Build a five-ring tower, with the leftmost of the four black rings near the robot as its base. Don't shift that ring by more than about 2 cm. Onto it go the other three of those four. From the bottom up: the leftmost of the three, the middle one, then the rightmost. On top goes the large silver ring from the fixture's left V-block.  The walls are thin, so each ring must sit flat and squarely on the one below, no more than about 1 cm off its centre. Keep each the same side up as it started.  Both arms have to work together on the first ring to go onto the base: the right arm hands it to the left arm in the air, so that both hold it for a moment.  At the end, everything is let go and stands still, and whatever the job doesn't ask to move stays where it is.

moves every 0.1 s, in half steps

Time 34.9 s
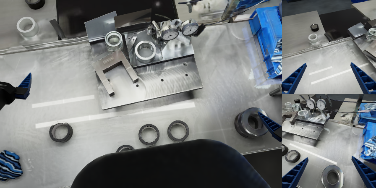C573 R596666293458561567585501553101e597634188 L410663316509557581599502487101e423656209

R477510493500500500460 L506506485
R451518486500500500460 L513514469
R410532476496492500460 L522526444500510498500e493492417
R383542471494486497468e461500468 L531534425502520498500e484480390
R365548465491472495480e482494480 L533548407502530500500
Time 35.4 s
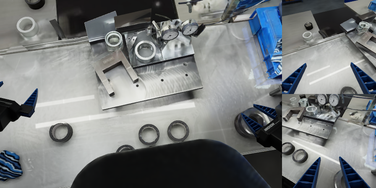C573 R577674289455564562581500559039e591636184 L416667304519555581597502476101e423654194

R360552460487462492493 L537548405502540496500
R360550460485454488500 L529546407503540494500e485462416
R355548462485450486500 L528542411502540496500e481460432
R357546464488446485500 L530544409500538496500
R355544466490444483500e545528598 L534542411501536494500
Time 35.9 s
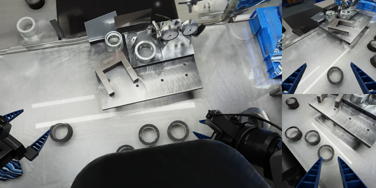C573 R542688279445577532551501586036e593641194 L426678281550551570581502441101e421647176

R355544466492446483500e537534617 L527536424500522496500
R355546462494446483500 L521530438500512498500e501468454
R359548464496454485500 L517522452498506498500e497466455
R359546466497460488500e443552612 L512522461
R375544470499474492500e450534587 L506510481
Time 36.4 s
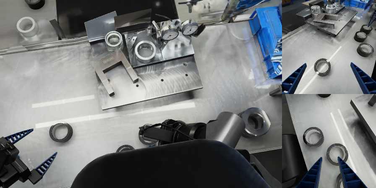C573 R508700270450586508515500599036e589653220 L430684269557550565575500434101e422642168

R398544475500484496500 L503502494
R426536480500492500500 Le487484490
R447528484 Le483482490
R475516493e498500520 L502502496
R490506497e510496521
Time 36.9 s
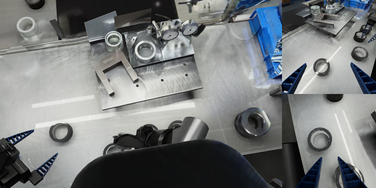C573 R494707267450586505511500599036e581656227 L431684268557550565575500434101e421640167

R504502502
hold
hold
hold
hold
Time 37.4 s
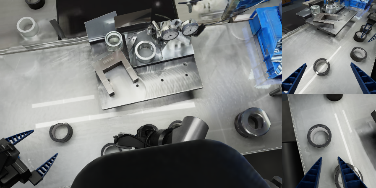C573 R494708267450587505510500599036e581656228 L430684268557550565575500434101e421640166

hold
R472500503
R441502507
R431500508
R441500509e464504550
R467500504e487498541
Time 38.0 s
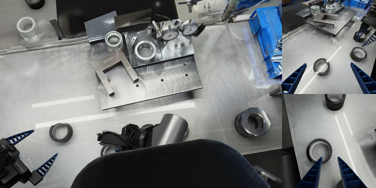C573 R482708268450586505511501599036e573658234 L430684268557550565575500434101e421640166

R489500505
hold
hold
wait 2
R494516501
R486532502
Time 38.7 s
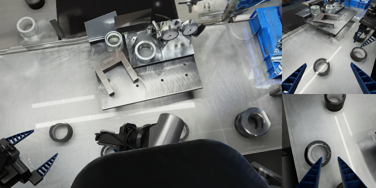C573 R481710269450586505511500599036e572658236 L430684268557550565575500434101e421640166

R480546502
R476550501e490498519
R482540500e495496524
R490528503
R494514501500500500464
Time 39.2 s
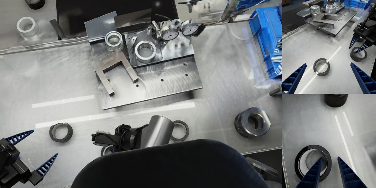C573 R477720270450587505511500599029e570658239 L430684268557550565575500434101e421640166

R496504500500500500464
R496498500500500500478
R498500498500500500490e503498510
R498500498500500500490e503498510
R500500500500498500490
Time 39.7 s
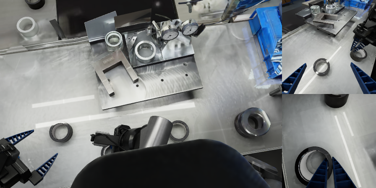C573 R476720269450586505510500599010e570658240 L430684268557550565575500434101e421640166

hold
hold
hold
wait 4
R498480502 L526506505
R495458506 L549512510
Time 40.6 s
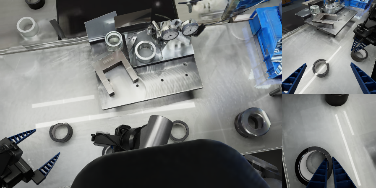C573 R477718269452587504510501599010e569657242 L434685269557550565575500434101e422640166

R475430521502502502490 L575518512
R462416536502504502490 L589522514
R441418556502506504490e453480577 L577516511
R432428569502506504490e445468593 L555510508
R436448571 L526506505
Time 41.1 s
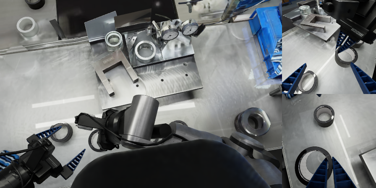C573 R467702281452587506515501599010e560653255 L450689272557550565575500434101e430644165

R439460564504502502490 L510502501
R454474547
R466478534e482466552
R480486516e499472542
R493492511
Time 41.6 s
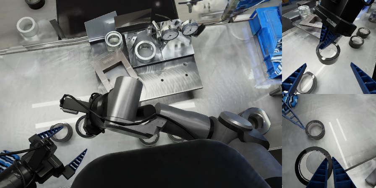C573 R459698290451587508516500599010e553647265 L451689272557550565575500434101e431644165

R496498500
R496496500
R496494502
R496494502
R496496500
R498496500
hold
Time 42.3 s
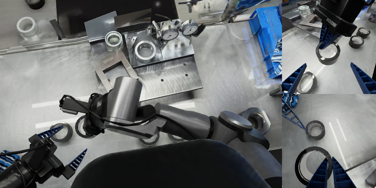C573 R458697289451587508515500599010e553647266 L451689272557550565575500434101e431644166

hold
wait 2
L512510517
L524518533
L539524547
L544528553
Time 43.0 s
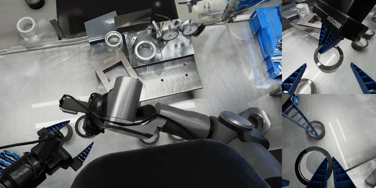C573 R458697290451587508515500599010e553647266 L456693278556551565576500435101e432648170

L538522542
L527514529e490510521
L513508513500500498460e487500509
L506504503500502500460
L500500500500500500460
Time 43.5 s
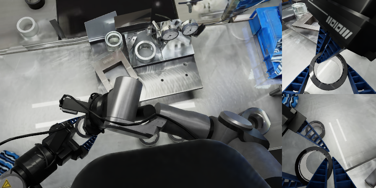C573 R458697290451587508515500599010e553647266 L460696283557550565576500435073e432651175

L500498502500500500460
L500500502500500500460
L500500500502500500460
hold
hold
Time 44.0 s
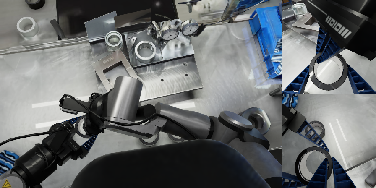C573 R458697290451587508516500599010e553647266 L460696283557550566576500434073e432651175

hold
hold
R500500500500500500521
R500500500500500500521
R506478499500500500516e515478530
R512456499e519466542 L502496502
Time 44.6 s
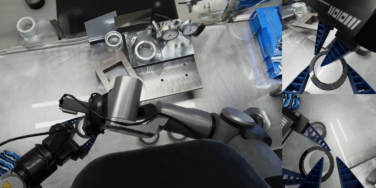C573 R459694289450586507516501599029e556645268 L460697283557550566576500435073e431650174

R539440508 Le484494500
R561438509502498500500 Le482494500
R597456515503500508540 L492500499
R623474518504502515540e656470489 L480502500
R643494518502504516540e680462460 L460506500
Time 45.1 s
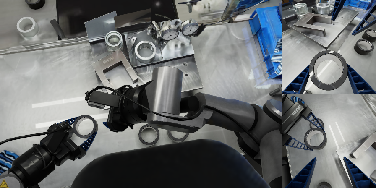C573 R479682291443582508515500599069e579638269 L458696283557549566576500435073e429649175

R645500520504502519537 L452506499
R647506516502502518525 L437508501
R649506517502504518510 L428508500
R649506519502514516500 L424512500
R653508519503522512500e591422389 L428516500
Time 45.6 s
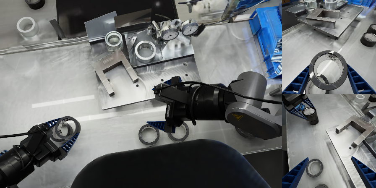C573 R513680295428568514518499598099e615622248 L442699283557549566575500434073e422648177

R651510515501528506500e566422395 L437522501
R651510517498532502500 L445526502
R650508513496532498500 L462528502
R651508515496532496500 L472530503
R648508510498528496500e504484412 L484526502
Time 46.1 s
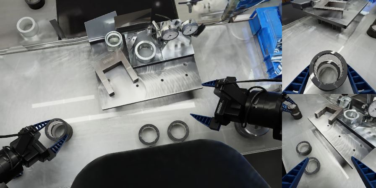C573 R549680300432566532542500591099e625605226 L433706282557550566576500434073e419649181

R646508512498526498500e493508415 L492522503
R623504512498518500500 L496518502
R605500512500510500500 L498518502
R576500508 L498510502
R555502508
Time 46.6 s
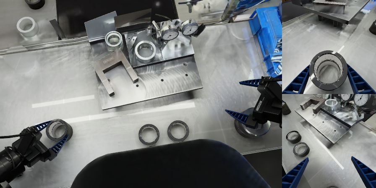C573 R575680302436567538551500586099e624608215 L432710283557549566576500435073e420650183

R528500503
R512500503
hold
hold
hold
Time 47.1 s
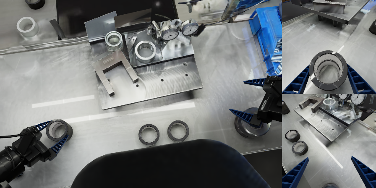C573 R577680303436567539552500586099e624608214 L432710283557550566576500435073e420650183

hold
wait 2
L498500500498500500529
L500500500498500500529
L502476500500500502524
L504456496500500502506
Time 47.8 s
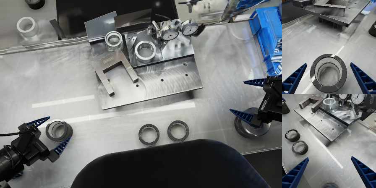C573 R577680303436567538551500586099e624608214 L433706283557550566576500435100e419649182

L521448492500504502500
L539452490498508502500
L580470489493516505500
L610488486491524509500
L633502483493532509500
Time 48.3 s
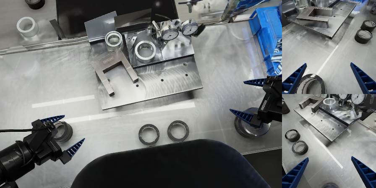C573 R577680303436567538551500586099e624608214 L451698281562555556567500426101e418647181

L637510485493536511500
L641514484491540511500
L642510488493540511500
L638512487495536511500e533538566
L636514487497532512500e545536565
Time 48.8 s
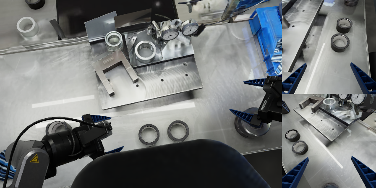C573 R577680303436567538551500586099e624608214 L485702278570565530540500408101e422654193

L616522491497520506500
L595526493498512504500
L563532493
L543528495
L516520498e500500504
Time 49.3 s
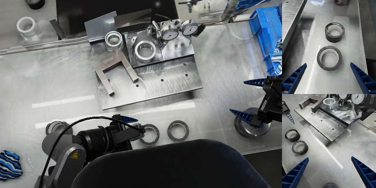C573 R577680303436567538551500586099e624608214 L504708276570567524533500406101e431659200

L506508499e492498503
L498502498
hold
hold
L498504498
L498504498
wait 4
L510514503
L519530506
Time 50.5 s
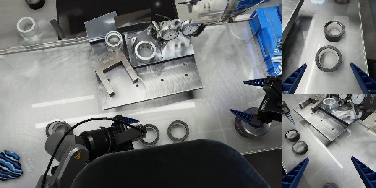C573 R577680303436567538551500586099e624608214 L505711276570568524533499406101e431659201

L531538510
L533542512
L527532511e499502524
L519522508e489498523
L509510505502502500460
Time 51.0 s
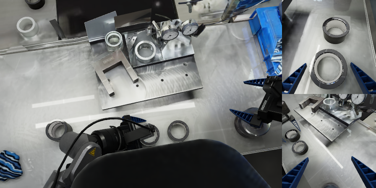C573 R577680303436567538551500586099e624608214 L511719278570568524533500406094e433660205

L506502503502500498460
L502498502502500498460
L502498500500500500460e491498505
L502498500500500500460e491498507
L502498500500502500460
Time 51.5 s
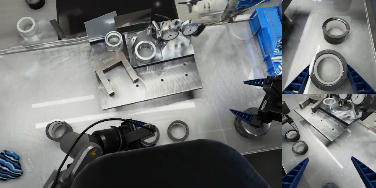C573 R577680303436567538551500586099e624608214 L511719278570567524533500406074e432659206

hold
hold
hold
hold
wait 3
L494472501
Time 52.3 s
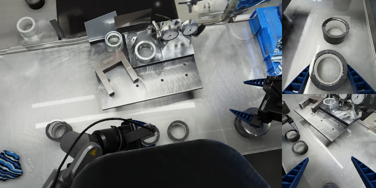C573 R577680303436567538551500586099e624608214 L511718278570567523532499405074e431659206

L488446501
L459426507502498500490
L433422507502494500490
L392436510502490500490
L368452507502488500490
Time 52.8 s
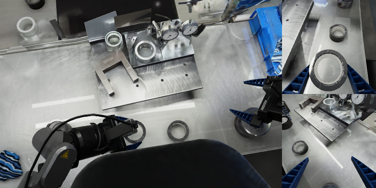C573 R577680303436567538551500586099e624608214 L495702279570567527536499407074e420654202

L348470509502484502490
L350472507502482500490
L348474509500480502490
L348474509500482502490
L350478507502484502490
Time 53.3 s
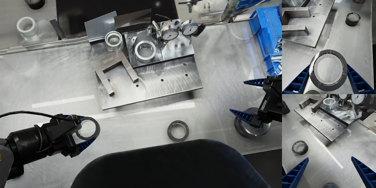C573 R577680303436567538551500586099e624608214 L457695281565567537549500413074e404642193

L352480506500486502490
L377498504500490502490
L397512507500492502490
L437530501
L465540504
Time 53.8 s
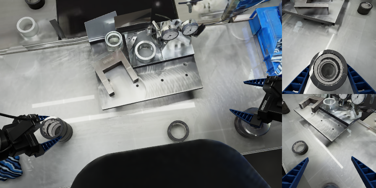C573 R577680303436567538551500586099e624608214 L432698282561568541555500416074e399637191

L492532503
L500520502
L500506502
hold
hold
hold
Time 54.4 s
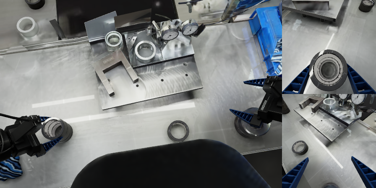C573 R577680303436567538551500586099e624608214 L432701282562567540555500416074e401638192

L498500500500500500529
L498500500500500500529
L500476500500500500524
L502454500500500500506
L522448498
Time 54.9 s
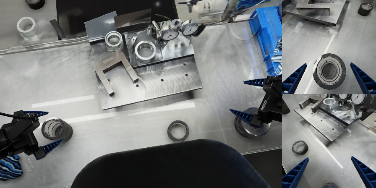C573 R577680303436567538551500586099e624608214 L433695282562567541555500417101e400637191

L543452495
L577474495502506500500
L603492495502508500500
L630510492500510496500
L635516495502512496500
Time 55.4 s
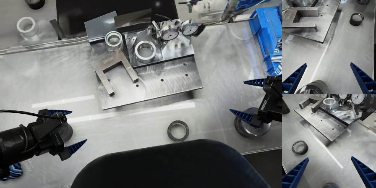C573 R577680303436567538551500586099e624608214 L456692281564566539551500414101e403640191

L640520493502512496500
L642520494502512496500
L642520494503514494500
L640518493503514494500
L639520495500512496500e579550531
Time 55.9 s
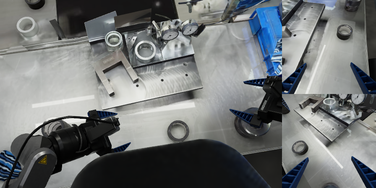C573 R577680303436567538551500586099e624608214 L491697281570563533542501409101e417652198

L640520493500512496500e587546532
L638522493500510496500
L632526493500508498500
L611530494500506498500
L593532494e541510531
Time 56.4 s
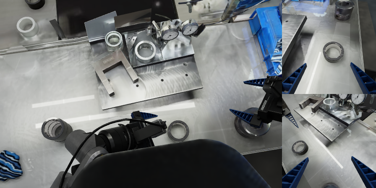C573 R577680303436567538551500586099e624608214 L522704280573561529537500407101e436660205

L563532497e517504530
L545526497
L520516498
L508506497
hold
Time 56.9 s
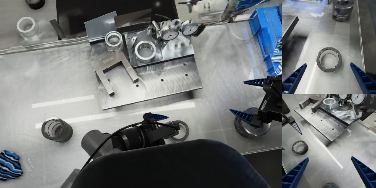C573 R577680303436567538551500586099e624608214 L530708279574561529536500407101e440661209

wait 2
L510516503
L521530506
L529540509
L533544510e503498543
L525536507e491496545
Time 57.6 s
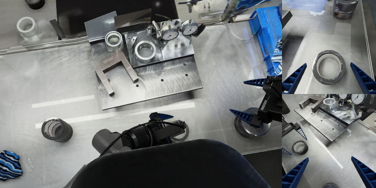C573 R577680303436567538551500586099e624608214 L536716282574561529537500407101e442661213

L516526504
L508514503500502500460
L504504500500500500460
L500500500500500500460e488496515
L500500498498500500460e486496515
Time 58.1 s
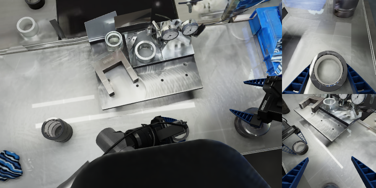C573 R577680303436567538551500586099e624608214 L538719282574561529536500407072e441661217

L500500498500502500460
L500500500500500500460
hold
hold
hold
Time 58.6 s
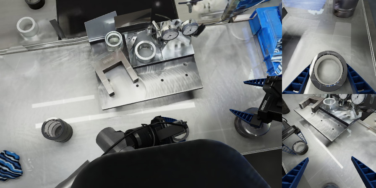C573 R577680303436567538551500586099e624608214 L538719282574561528536500407072e440660218

L494476499
L490450499
L467422504
L441412505e431484504
L399428505e401472499
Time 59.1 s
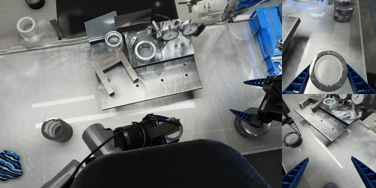C573 R577680303436567538551500586099e624608214 L528705281573562528536499407072e430658217

L377442504
L360458507
L361464505
L358464506
L356464506
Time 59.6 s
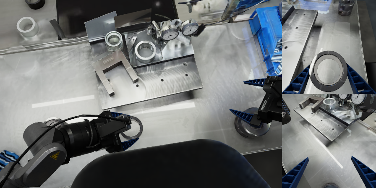C573 R577680303436567538551500586099e624608214 L493695281574562527535500406072e403643211

L356464506e430426460
L356466506e447434456
L357468504
L355468504
L359472504
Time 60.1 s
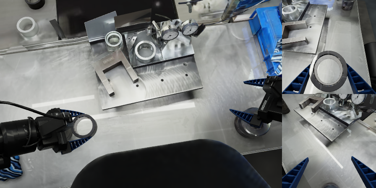C573 R577680303436567538551500586099e624608214 L457687281574561528535500406072e390627202

L361474505
L383490505
L403506505e502506502
L443524504e509522507
L471532507
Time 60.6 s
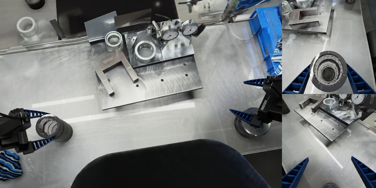C573 R577680303436567538551500586099e624608214 L433689281573562528536500407072e389624201

L492528503
L500520502
L502506504
hold
hold
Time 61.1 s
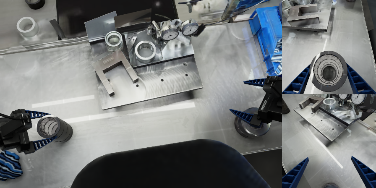C573 R577680303436567538551500586099e624608214 L432692282574561529536500407072e390627202

hold
L500500500500500500530
L500500500500500500530
L502474502500500500525
L504450502500500500506
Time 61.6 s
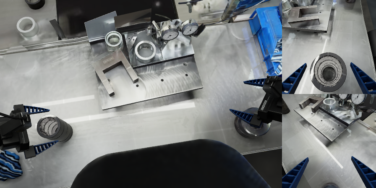C573 R577680303436567538551500586099e624608214 L433689282574561528536500407100e390626202

L520438518500498500500
L539440532500494500500
L570454560502486500492
L592472579502478500492
L611486585504474500495
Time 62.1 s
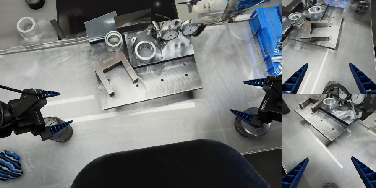C573 R577680303436567538551500586099e624608214 L448678296568562539550499413094e389624207

L615490589504470500500
L613492585504468498500e535552566
L573490550504482498500e530544540
L577490553504480498500
L592496579500468500500
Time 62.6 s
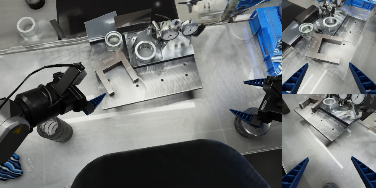C573 R577680303436567538551500586099e624608214 L469678315555562556572500431093e398635220

L625486590504468498500
L619490590504472498500
L615498587502474498500
L598510575500484498500
L586516562500494498500
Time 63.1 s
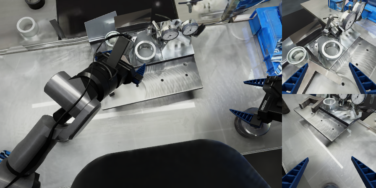C573 R577680303436567538551500586099e624608214 L496679337542560568585500448093e426649240

L551524544
L539522529
L515516514
L506502505
hold
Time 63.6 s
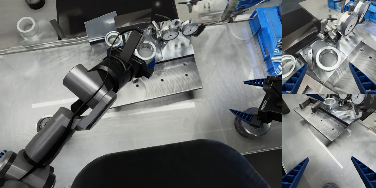C573 R577680303436567538551500586099e624608214 L503683342541560568586500449093e434649245

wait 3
L507510511
L512524521
L517534526
L519536528e515484528
L518528522e507482527
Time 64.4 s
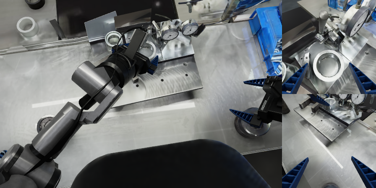C573 R577680303436567538551500586099e624608214 L506689347541560568586499449093e437647248

L510520517
L505510509500500500460
L506504503500500500460
L504500500500500500460e491492509
L502500500500500500460e491492507
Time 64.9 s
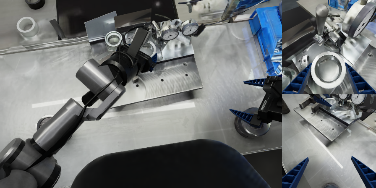C573 R577680303436567538551500586099e624608214 L507691349541560569586500449074e438646251

L500500498500502500460
L500500498500500500460
hold
hold
hold
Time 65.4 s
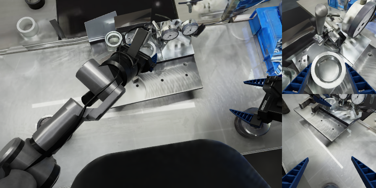C573 R577680303436567538551500586099e624608214 L507691349541560569586500449074e436645251

hold
L495476491
L490452483
L485410474502508498490
L478382463502514498490
L457384455504522498490
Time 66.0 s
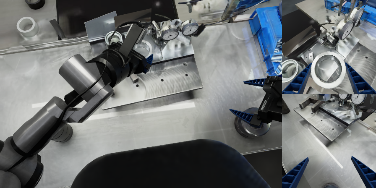C573 R577680303436567538551500586099e624608214 L503675341546562564582499442074e425641249

L444400443504528498490
L415442430504532500490
L402470421504536498490
L387496417500532498490
L385502417500528498490
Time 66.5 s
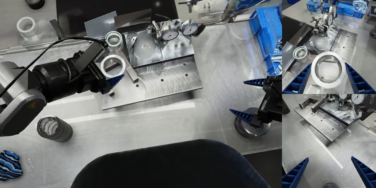C573 R577680303436567538551500586099e624608214 L480666320564561547559500419074e398628235

L383506416500516498490
L385506417500506498490e447468383
L385508415e461470379
L385508413
L385512413
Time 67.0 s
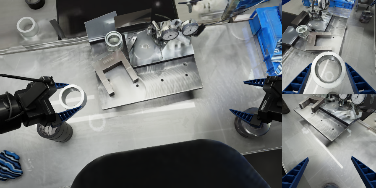C573 R577680303436567538551500586099e624608214 L451668297568560543553501415074e386619207

L387514413
L404526425
L418536441
L452542464e520528464
L475544485e520536484
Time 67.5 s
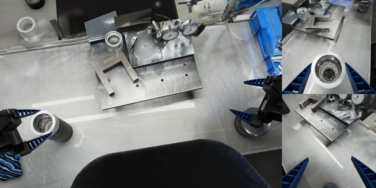C573 R577680303436567538551500586099e624608214 L432677282567561543554500416074e388617189

L494530497
L500518502
L502504504
L502498504
hold
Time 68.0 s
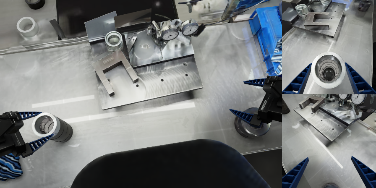C573 R577680303436567538551500586099e624608214 L432681281567560543554500416074e390620189

hold
L500498502500500500528
L500498502500500500528
L483482494500500500524
L466466484500500500505
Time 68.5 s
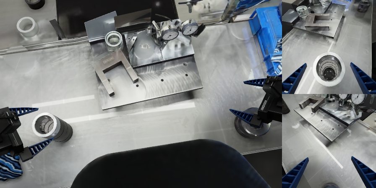C573 R577680303436567538551500586099e624608214 L430678281568560543554500416101e389619189

L446452476500502502500
L439444471500506502500
L446454478
L459466485
L479484490
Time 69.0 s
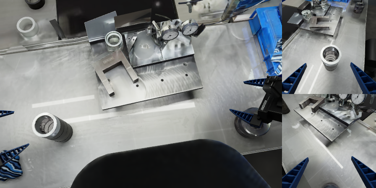C573 R577680303436567538551500586099e624608214 L419667276568560542552501415101e387612186

L492496497
hold
hold
hold
hold
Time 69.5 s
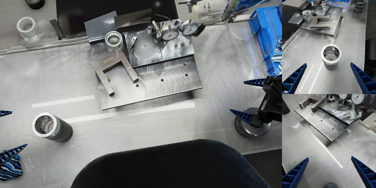C573 R577680303436567538551500586099e624608214 L418667276568560542552501415101e387612186

hold
hold
hold
hold
hold
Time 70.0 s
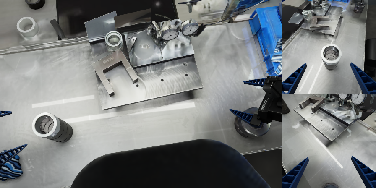C573 R577680303436567538551500586099e624608214 L418667276568560542552500415101e387612186

hold
hold
hold
hold
hold
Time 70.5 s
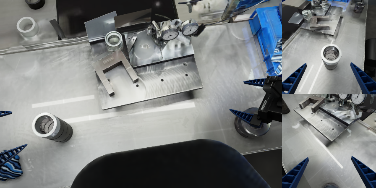C573 R577680303436567538551500586099e624608214 L418667276568560542552500415101e387612186

done
